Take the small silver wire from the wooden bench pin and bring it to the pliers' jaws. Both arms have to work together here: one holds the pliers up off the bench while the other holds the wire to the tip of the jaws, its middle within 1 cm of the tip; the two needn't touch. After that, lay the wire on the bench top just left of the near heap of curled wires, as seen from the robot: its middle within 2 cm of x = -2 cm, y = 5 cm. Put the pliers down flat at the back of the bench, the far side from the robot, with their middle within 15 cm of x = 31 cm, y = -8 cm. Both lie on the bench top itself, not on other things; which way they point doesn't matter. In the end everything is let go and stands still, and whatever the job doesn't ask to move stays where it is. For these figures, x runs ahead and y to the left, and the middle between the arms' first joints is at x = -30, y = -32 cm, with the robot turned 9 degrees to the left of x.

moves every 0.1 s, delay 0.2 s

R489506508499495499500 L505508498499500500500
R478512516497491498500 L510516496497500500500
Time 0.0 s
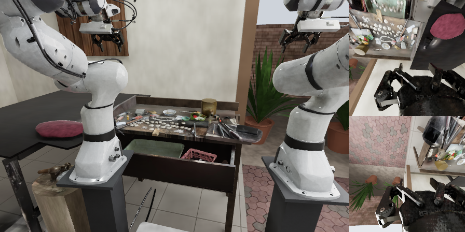C520 R634518496505588548400501508087e603473350 L419515518503587550401497510087e417475366

R470516523497489498500 L513520495497500500500
R481509517498493499500 L509511498
R483507514498493499495 L508511498498500500492
R478510515497491498495 L510515496497501500492
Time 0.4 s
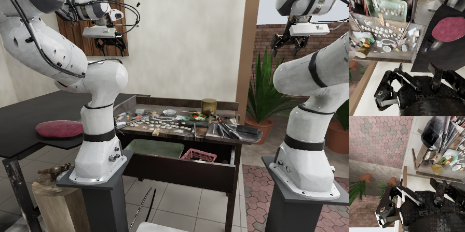C520 R624523502501589545400503496087e607468355 L423521516502588547401497510086e417475366

R470515521497489498495 L513520495496501500494
R481509517498493498500 L509513498
R484508514498493499500 L509512498498500500500
R478510516498490498500 L510515497498500501500
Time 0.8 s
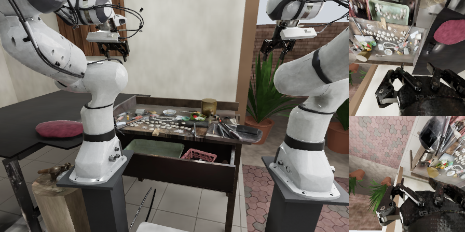C520 R615527509499591541402506483082e611461363 L427527515503590543401498511079e417474367

R470515521497489498500 L513520496497500501500
R481510517498493498500 L509513498
R483507514498493499494 L509512498498500499492
R479509516498490498494 L510515497497500500492
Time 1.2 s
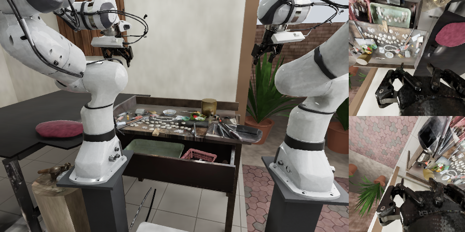C520 R607532515496592538405508471082e613456372 L431533513502591540401497512079e417473368

R471515521497489498495 L513520496496500500495
R481511517498493499500 L509512499
R483508515498493499500 L509511498498500500500
R478509515497491498500 L510515496498501500500
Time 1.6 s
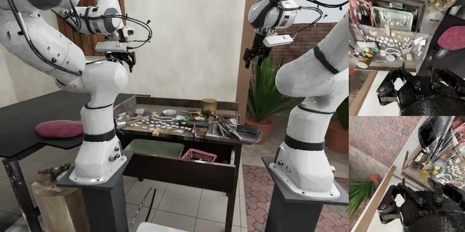C520 R598537521494594534409509459076e614451383 L435539512502593537401498512071e416471370

R471515521496489498500 L514520495497501500500
R481510517498493498500 L509513498
R483508515498493499495 L509512498498500500492
R478509514497491498495 L510515497497500500492
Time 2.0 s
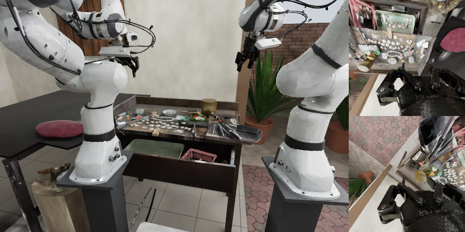C520 R589541528493595530416510447076e613448395 L438546510502594534401498513072e415469372

R471515521496489498500 L513521496496500500494
R481511517498493499500 L509513499
R482508515498493499500 L509512498498500500500
R478509515498490498500 L510514497497500501500
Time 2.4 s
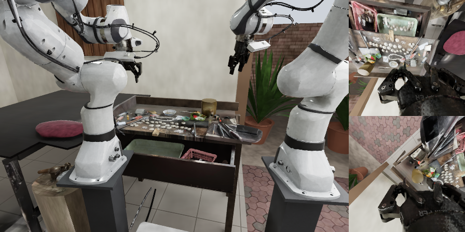C520 R580546534492596525424510436071e610447409 L442552509502596529401498513064e415466376

R470515521496489497500 L514520496496500501500
R481511516497493498500 L509513499
R484508514498493499495 L509512498499500499492
R480508515498490498495 L510515496498500500492
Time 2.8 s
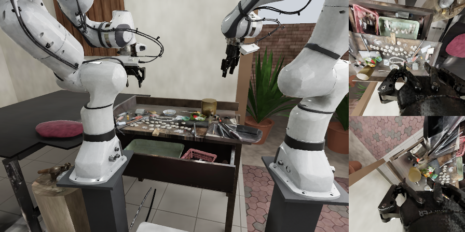C520 R571551541492598520433510427071e607448419 L446558508501597525401498514064e416463380

R471515521496489498500 L514520495497501500495
R479512517497493498500 L510513498
R483508515498493498500 L508512498498500500500
R480508514498491498500 L509515496497500500500
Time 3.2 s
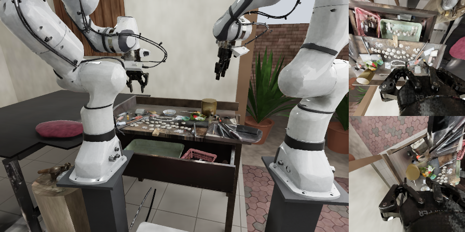C520 R562555547492598516443509418066e603450430 L450564506502597522401498515056e416459385

R471514520496489498500 L514521496496500500500
R481512517497493498500 L510513499
R483508515497493498495 L509512498498500500492
R479508515498491497495 L510514497498500500492
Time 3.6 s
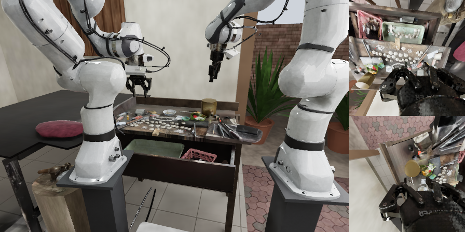C520 R553560553493599512454507411066e599454440 L454571505501598518401499515056e417455392

R471514521497489497500 L513520495497500500494
R481512517498493498500 L510514498
R484509515497493498500 L509512498498500500500
R480508515497490498500 L510514497497500500500
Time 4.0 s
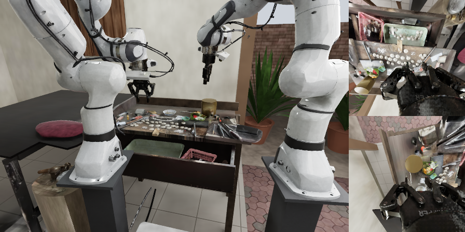C520 R544565560495600508466506406061e594461451 L458577503501599515401499515048e420452399

R471515521496489498500 L514520496496500500500
R480513516498493498500 L510513499
R485512513498494498494 L509512498498500500492
R483516512498493498494 L510514496498501500492
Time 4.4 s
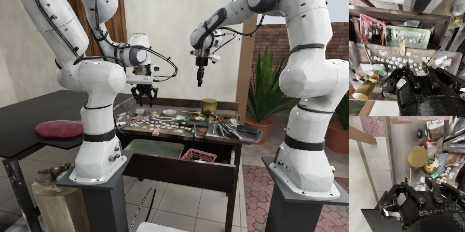C520 R536570566497600503479503402061e589469460 L462583502501599511401499515048e422449408

R477525517497492498500 L514520495497501500494
R485520514498495498500 L510514499
R492518508499497499500 L509512499498500500500
R496523504 L510514497497500500500
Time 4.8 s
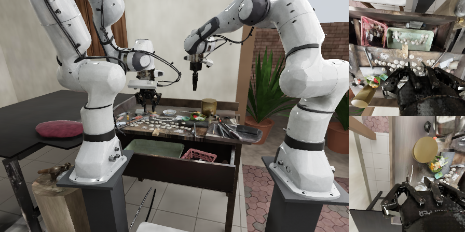C520 R529578571500600500488500401055e584479468 L465589500501600507401499516040e426448418

R494535505500498500500 L513519495496500501500
R494528505 L510514498
R496517503 L508510499499500500492
R498513501 L505508499499500500492
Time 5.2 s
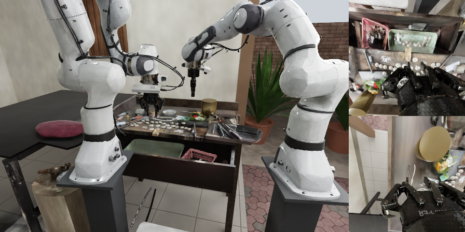C520 R527589572500600500490500400055e582485472 L469595499500600503401499517039e430447426

R498519501 L506510498498500500495
R498518502 L507508499
R499511502 L505506499
R499507502 L504505499
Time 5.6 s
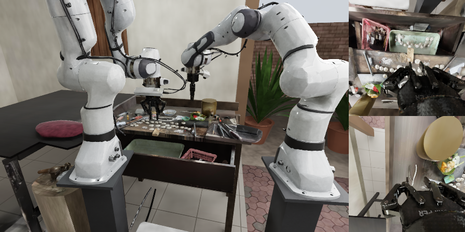C520 R526596572500600500491500400055e581488474 L471598498500600501401500517033e432447430

R499508502 L503505499499500500500
R499508502 L503504499
R499507501 L504504500
R499507501 L504504500
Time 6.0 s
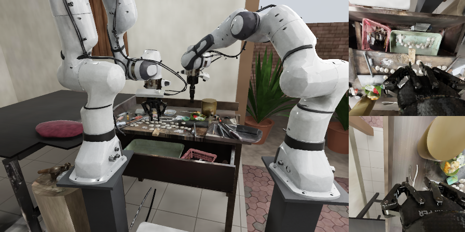C520 R526599573500600500491500400055e581490475 L472600497500600501401500517033e433447433

R499506501 L503503500
R499503501
hold
hold
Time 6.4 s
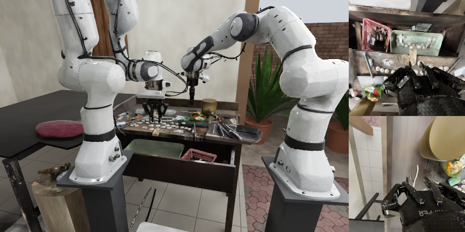C520 R526600573499600500491500400055e581490475 L473601497500600501401500517033e434448434

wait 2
R501506500 L499505496499492500500
R501511500 L498509493499484500500
R501515500500499500500 L498512491500481500493
R501514501 L498511491501481500493
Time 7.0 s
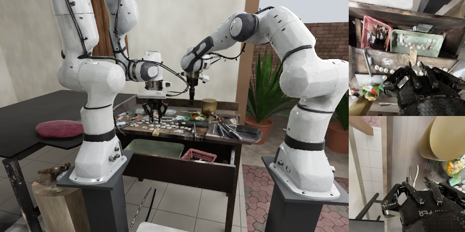C520 R526603573500600500491500400055e580492476 L473603496500600500400500501032e435448436

R501512500500498500500 L497511491500482500492
R501512500 L497511492500482500500
R500509500 L499507496500490500500
R500508501 L500506496500491500500
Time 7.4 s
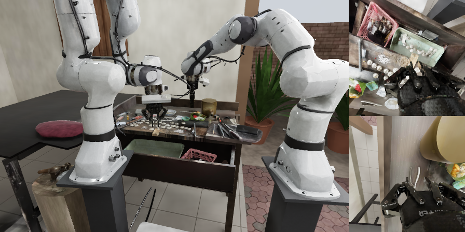C520 R527608572500600500492500400055e580494477 L472607492500600500403500476023e436448438

R500507501 L498505496500488500500
R500508501 L498507494500489500500
R500506501 L499505496501494500500
R500504501500499500500 L499504497500494500494
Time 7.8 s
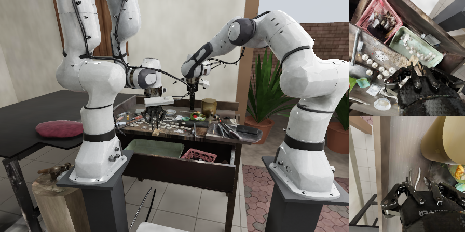C520 R527611572500600500492500400055e580495477 L471609491500600499407499463023e437449440

R500505501 L498505497500491500494
R500508500 L498506495500490500495
R500507501500499501500 L500506496501492499500
R500503501 L500503498500496500500
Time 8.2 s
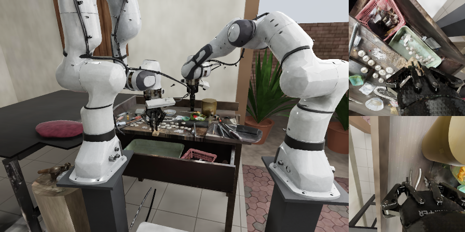C520 R527613572501600499493499400055e580496478 L471611489500600500413500451016e438449443

hold
hold
hold
hold
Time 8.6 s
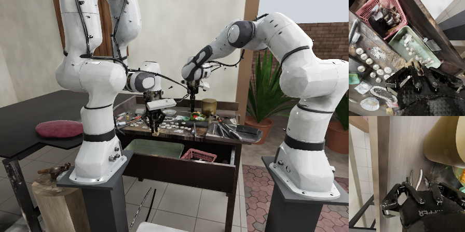C520 R527613573500600500494500400055e580497478 L471612489500600500414500450016e438450444

hold
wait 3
R499501500 L500502500
R499503499 L500504500
R499504500 L501504500
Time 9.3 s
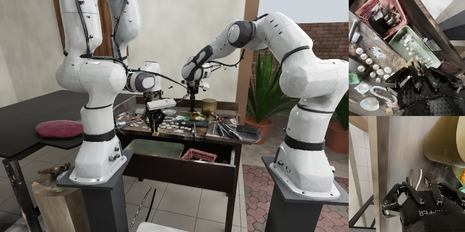C520 R527613572500600500494500400055e580497478 L471612489499600500414499450016e438450444

R499504500 L501503501
R499503501 L501502501
R500502501 L500503501
R500500500 L500500500
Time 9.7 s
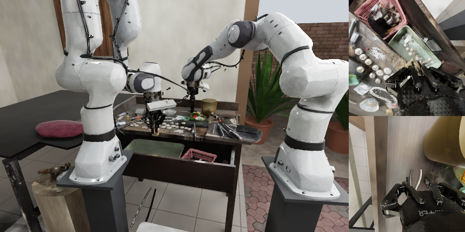C520 R527615572500600499494499400055e580497478 L471613489499600500414499450016e438450445

hold
hold
hold
R500502500 L500500500500500500483
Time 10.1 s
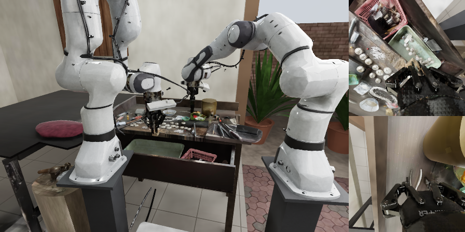C520 R527615572499600499494499400055e580497478 L471613489500600500414499450016e438450446

R500503501 L500501500500500500483
R499503501 L500501500500500500487
R499503502
R499503502
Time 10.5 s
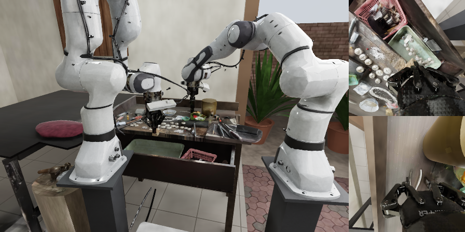C520 R527615572499600499494499400055e580497478 L471613488499600500414499450002e438450446

R500503501
R500503501
R500503501
R500504501
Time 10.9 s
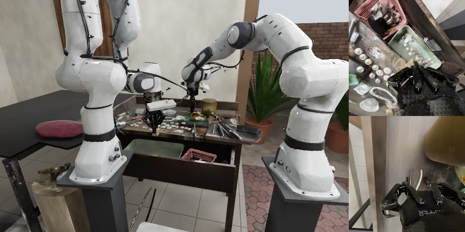C520 R527616572499600499494499400055e580498478 L471613489499600500414499450002e438450446

R500500500
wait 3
R500500500500500500460
R500499500500500500460
R500499500500500500460
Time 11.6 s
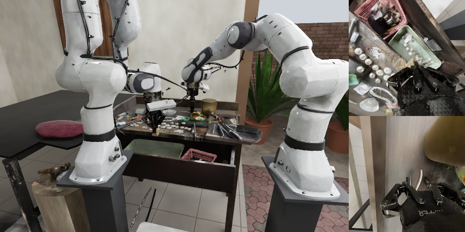C520 R527616572499600500494500400047e580498478 L471613489499600500414499450002e438450446

R501500499500500500460
R500500500500500500460
R500500500500500500460
R500494500500500500460 L500497500
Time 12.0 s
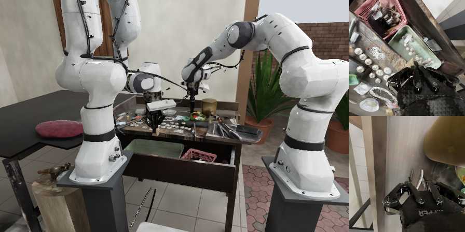C520 R527616572499600500494500400040e580497478 L471613489499600500414499450002e438450446

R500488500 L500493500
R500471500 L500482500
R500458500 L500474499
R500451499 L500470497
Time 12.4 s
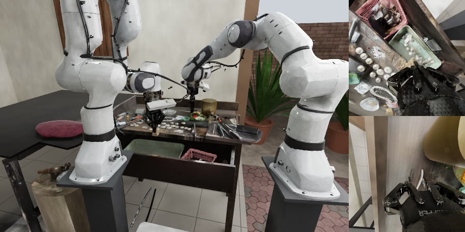C520 R527609572500600500494500400040e581493476 L471609489500600500414500450002e436449438

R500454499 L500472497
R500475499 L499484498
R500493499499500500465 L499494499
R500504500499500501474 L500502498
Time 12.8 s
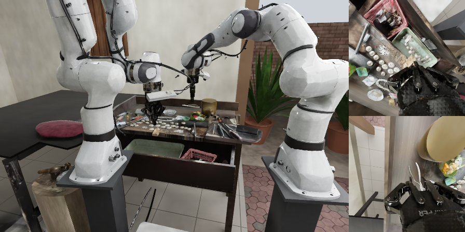C520 R527593572500600500494500400025e582488474 L471600489499600500414499450002e433447427

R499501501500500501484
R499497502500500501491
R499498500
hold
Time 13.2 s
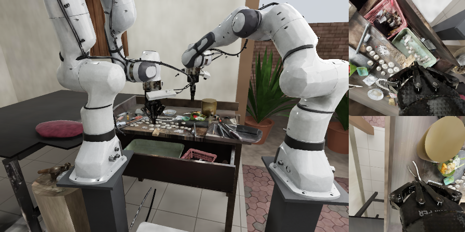C520 R527594572499600499494499400000e582487474 L471600489499600500414499450002e432447425

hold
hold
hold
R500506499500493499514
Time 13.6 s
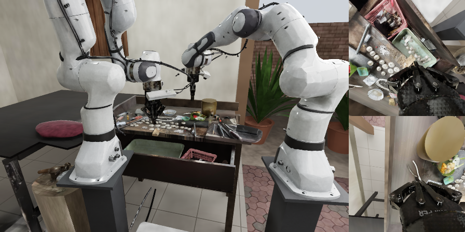C520 R527594572499600499494499400000e582487474 L471600489500600500414499450002e432447425

R501511498501486498512
R501515497501483497522
R501514498501484498512
R501513498501484498522
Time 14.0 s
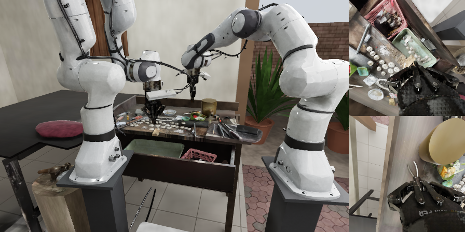C520 R527599571502600500513499401018e582488474 L471600489500600500414499450002e432447425

R502514499501484498513
R501515497501484498524
R501514498501484498515
R501513499501489499520
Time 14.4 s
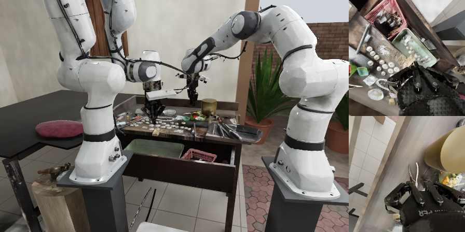C520 R527604570505600501537499407039e582490475 L471600489500600500414499450002e432447425

R501512500501494499512
R500511500501496500508
R500509500
R500508500501498500500
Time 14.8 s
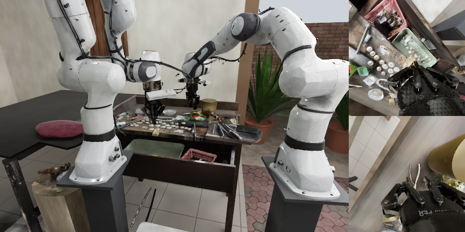C520 R528609569506600502545500411055e582491476 L471600489500600500414499450002e432447425

R501508501500498499500
R500508500500498499500
R500507501501498499500
R499504501
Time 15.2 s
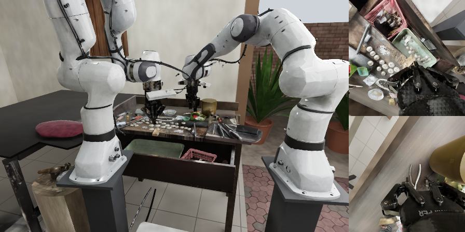C520 R528612569506600502547499412055e582493477 L471600489500600500414499450002e432447425

hold
hold
hold
hold
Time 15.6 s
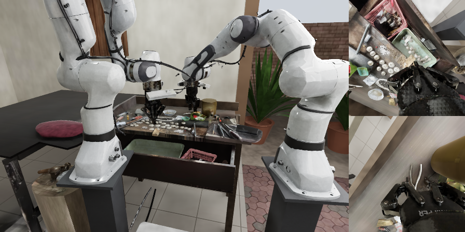C520 R528613569506600503548500412055e581493477 L471600489500600500414499450002e432447425

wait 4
R500502500
R499504499
R499505499
R500505500
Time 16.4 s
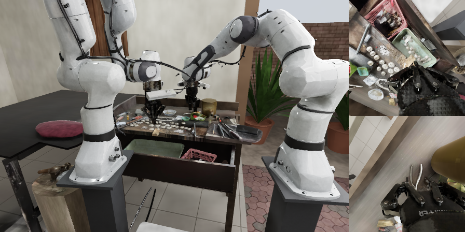C520 R527614569506600503548500412055e581494477 L471600489500600500414499450002e432447425

R500503500
R500503501
R500502500
R500502501
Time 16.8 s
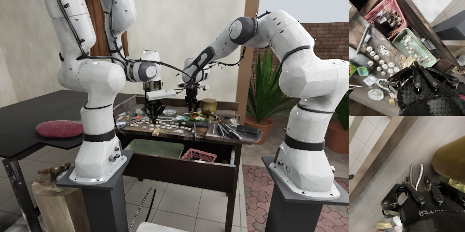C520 R527615569506600504548500412055e581494477 L471600489500600500414499450002e432447425

R500502501
R500503501
R500503500
R500503500
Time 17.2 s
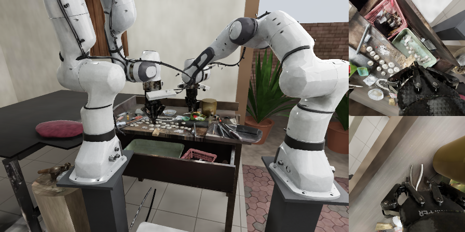C520 R528616569506600504548500412055e581495477 L471600489500600500414499450002e432447425

R500504500
R500500500
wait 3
R500500500500500500460
R500499500500500500460
R500499500500500500460
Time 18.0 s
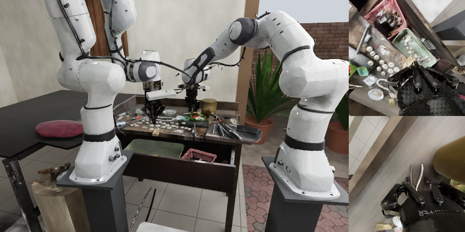C520 R527616569506600504548500412048e581495477 L471600489500600500414499450002e432447425

R500500499500500500460
R500501499500500500462
R500501499500500500463
R500495499500500500463
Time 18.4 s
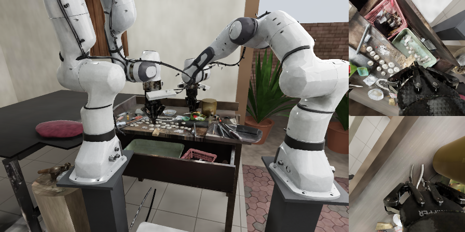C520 R528615569507600504548500412037e581495477 L471600489500600500414499450002e432447425

R500489499
R500471499
R500456499
R500449498
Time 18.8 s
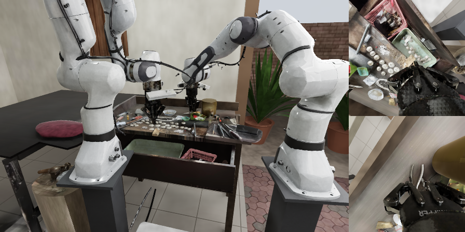C520 R527612569507600504548501412037e581492476 L471600489500600500414499450002e432447425

R501453498
R501474498
R500491498
R499502498
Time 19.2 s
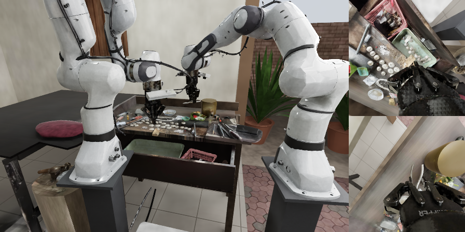C520 R528594569507600504548500412037e583485473 L471600489500600500414499450002e432447425

hold
R500496500
R500496500
hold
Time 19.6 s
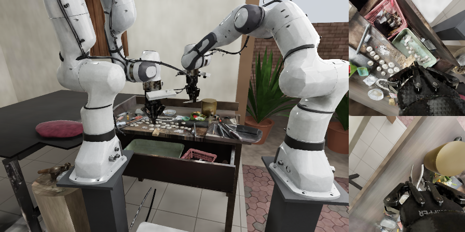C520 R527595569507600504548500412037e583484472 L471600489500600500414499450002e432447425

hold
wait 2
R491500489 L506495510500500496498
R482499477500501501490 L512491521501500493498
R481499466499505502490 L515488527501500490498
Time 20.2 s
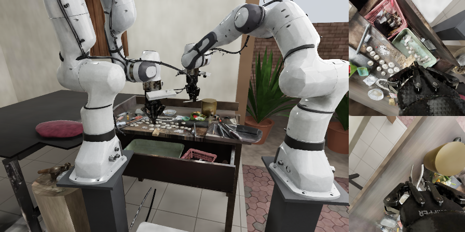C520 R527594568506600503548500413037e583483471 L472599490501600500414501450002e432447426

R488498465499507503490 L515491524500500490498
R494499466499508504490 L515491524500500490498
R494499464499510505490 L516490527501501490498
R495499462499511506490 L517490528501501490498
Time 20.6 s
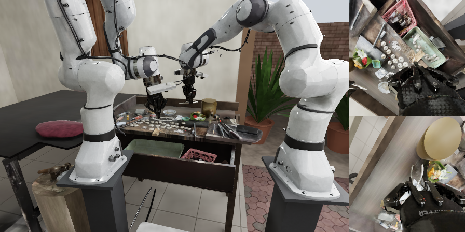C520 R520594552502600501539500408037e584476465 L478594502516599502415515450002e431447430

R497498465499511506490 L517490527500500490498
R497499465499511506490 L516490527500500490498
R496499464499511506490 L516489528501500490498
R496499466499510506490 L514490526501500490498
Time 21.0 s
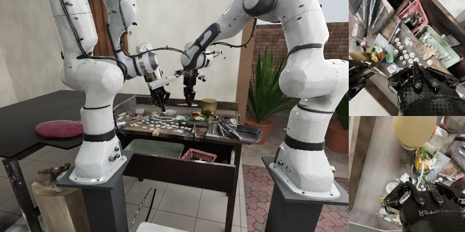C520 R518593539495600499525500403037e586469459 L485589512528596503417526450002e432447435

R499499478499506504490 L509495516500500494498
R495500485499504502490 L503500506
R491501488500504501490 L499502500
R489502485500503501490 L499502500
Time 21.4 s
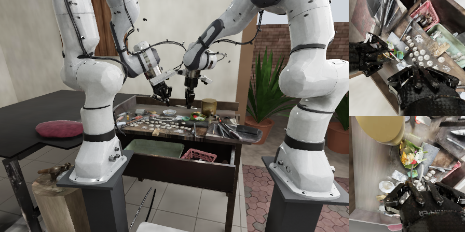C520 R516593528489599498515499401037e588464453 L489586519537593503420534450002e433448438

R493501487500502501490 L498502501
R496500492500502501490 L498502501
R496500494 L498502501
R495501493500502501490
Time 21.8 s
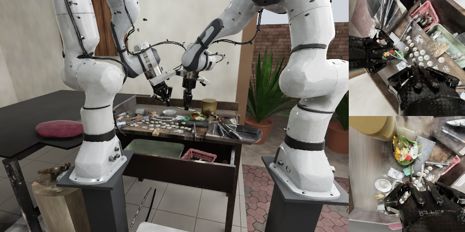C520 R513593524488599497512499401037e587463452 L489586519537593503420534450002e433448438

R496501493
R497500494
R496500494501502501490
R497500496
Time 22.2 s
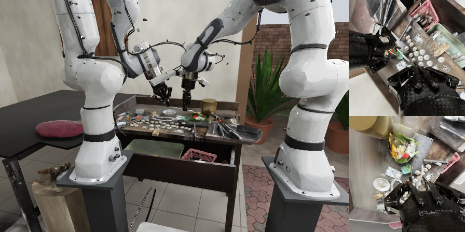C520 R511593521487599497511499401037e587463451 L488587519537593503420534450002e433448439

hold
hold
hold
hold
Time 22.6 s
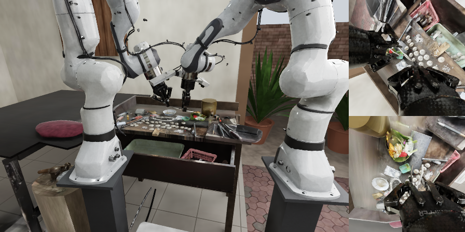C520 R511593520486599498509500400037e587462451 L488587519537593503420534450002e433448439

hold
L504500500
L507501500
L507501501
L506501501
L506500500
L507500500
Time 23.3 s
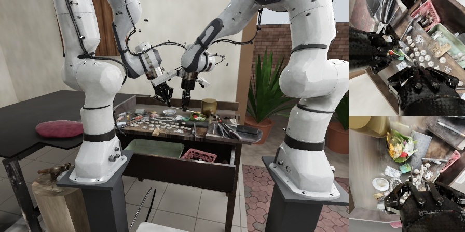C520 R511593520486599498509500400037e587462451 L490587519537593503420533450002e434448440

L506501500
L503501500
hold
hold
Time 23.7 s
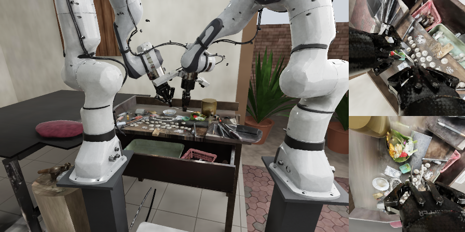C520 R511593520486599498509500400037e587462451 L492587519537593503420533450002e435448440

hold
hold
hold
hold
hold
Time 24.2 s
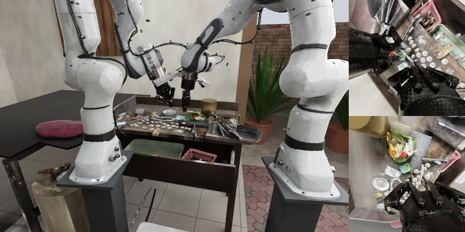C520 R511593520486599498509500400037e587462451 L492587519537593503420534450002e434448440

R505500514 L488501496
R510501529500501499490 L477502492500501501498
R512502536 L471502490
R505504535499502497490 L473503491500501504498
R499503533499503496490 L473508493499501506498
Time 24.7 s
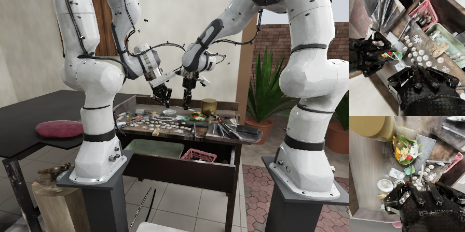C520 R515593531487599499507500400037e586465455 L484588516536593503419533451002e432448438

R498502534499503495490 L473510494499501507498
R498503536500504495490 L474510495500502507498
R498503537500504495490 L473510495500502508498
R497503535500504495490 L473511495500501508498
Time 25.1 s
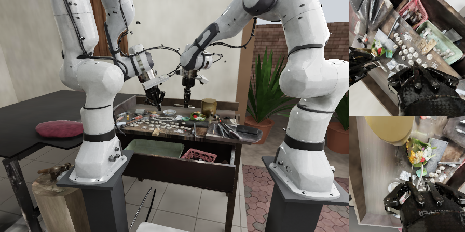C520 R514594543492600499503499400037e584472461 L474592514528596502416526452002e431448437

R498504535499504495490 L473510496499501507498
R499504537499504495490 L474511495499502508498
R498503535499504495490 L474512496500502508498
R498504536500504495490 L474513496500501508498
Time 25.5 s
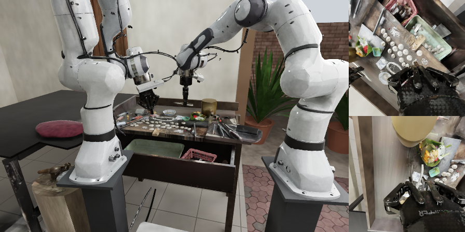C520 R513595556498600499497499400037e579482468 L463597512518598501413516454002e430448437

R498504536500504495490 L473513495500501508498
R498505535500504495490 L474512496499501508498
R500517528499503496490 L477515497500501507498
R501525521500502498490 L481517497500501506498
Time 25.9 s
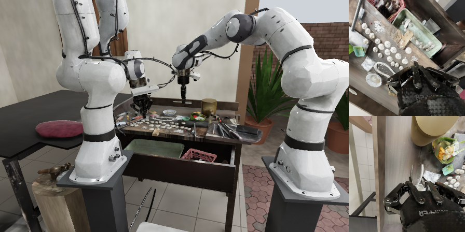C520 R512597570504600499491499400037e574496474 L453602510507600500411506456002e430448440

R501528516500501499490 L484518497500501505498
R502514510 L491509499
R501510505 L497508501
R502511503 L499509501
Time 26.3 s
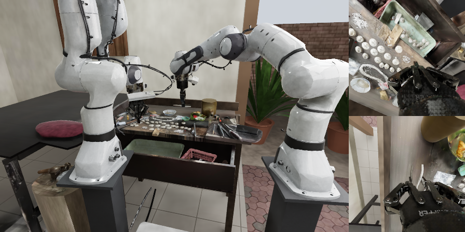C520 R512606577506600499489499401037e571511479 L446608509501600500410500457002e431450447

R503517503 L499512500
R502515504 L499510501
R502509503 L499506501
R502504502 L499504501
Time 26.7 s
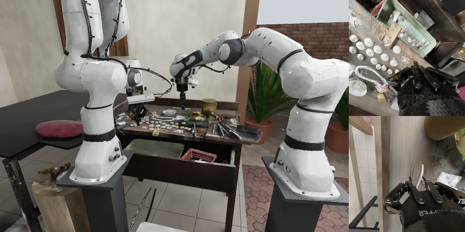C520 R512612577506600499489499401037e571515479 L446611508501600500410500457002e432451451

R503506501 L499504501
R502507502 L499505501
R502509503 L500507500
R502509503 L500507500
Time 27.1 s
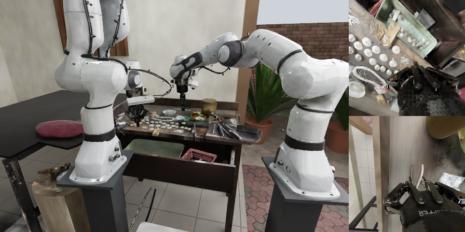C520 R513614577506600499489499401037e570517480 L446613508501600500410500457002e433451453

R502506503 L500505501
R502503502 L500502501
R502501502
R502501501
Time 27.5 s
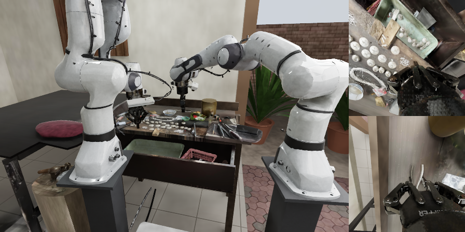C520 R512615578506600499489499401037e570519480 L446615508501600500410500457002e433452455

R502502501
R502502501
R502501500
R502501500
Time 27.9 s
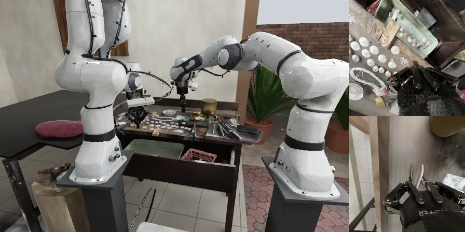C520 R513615578506600499489499401037e570519480 L446615508501600500410500457002e433452455

hold
R501501500500500500517 L500500501500500501514
R500501499500500500517 L500500501500500501511
R500500499500500500517 L500499500500501501509
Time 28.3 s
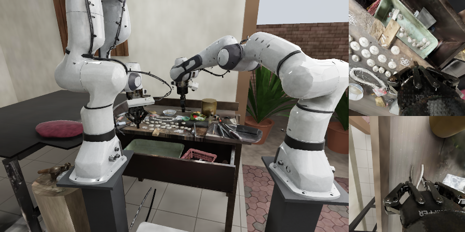C520 R513615578506600499489499401037e570519480 L446615509500600500410500457003e433452455

R500499500500501500511
R500493501 L499494500
R500488500 L499488500
R499473499 L500475499
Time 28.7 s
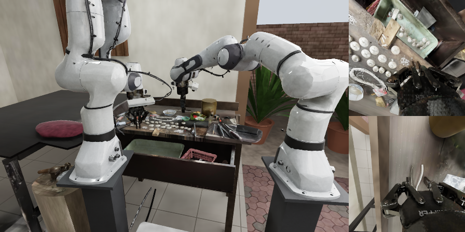C520 R513614578506600499488500401054e571517480 L446614509500600500409500458012e432451451

R499463499 L500468498
R500454498 L500462498
R500453498 L500463498
R500473498 L500478499
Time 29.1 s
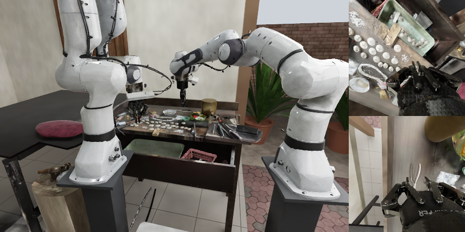C520 R513601579507600499488500401054e571512479 L446603509500600500409500458012e429448441

R499493498 L499494499
R499506500 L499504499
R499503501 L500502501
R499497501
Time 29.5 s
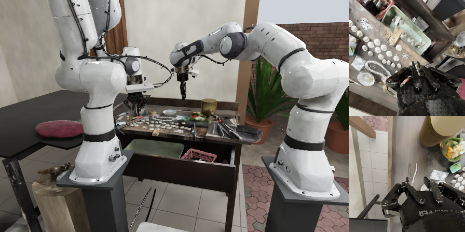C520 R513595578507600499488500401054e572508478 L446597508500600500409500458012e427447432

hold
hold
hold
hold
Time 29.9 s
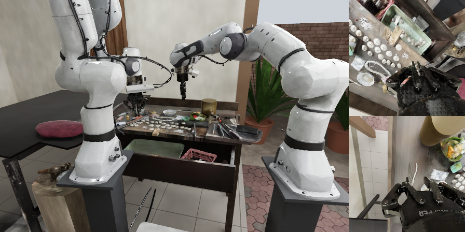C520 R513594578507600498488499401054e572508478 L446597509500600500409500458012e427447433

hold
hold
hold
hold
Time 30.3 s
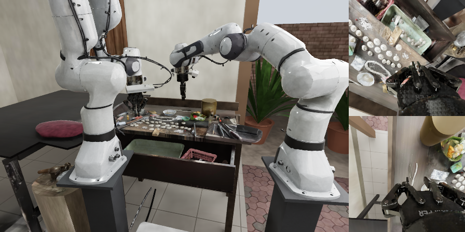C520 R513594578507600498488499401054e572509478 L446597509500600500409500458012e427447432

hold
hold
hold
hold
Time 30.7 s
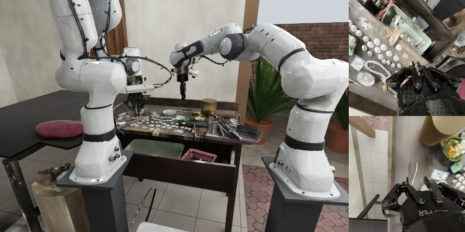C520 R513594578507600499488499401054e571509478 L446597509500600500409500458012e427447432

hold
hold
hold
hold
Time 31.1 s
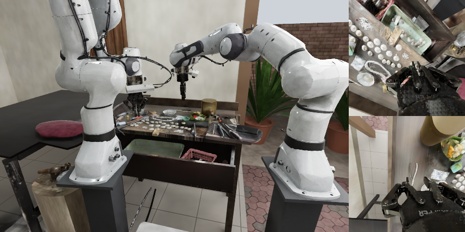C520 R513594578507600499488499401054e571509478 L446597509500600500409500458012e427447432

done
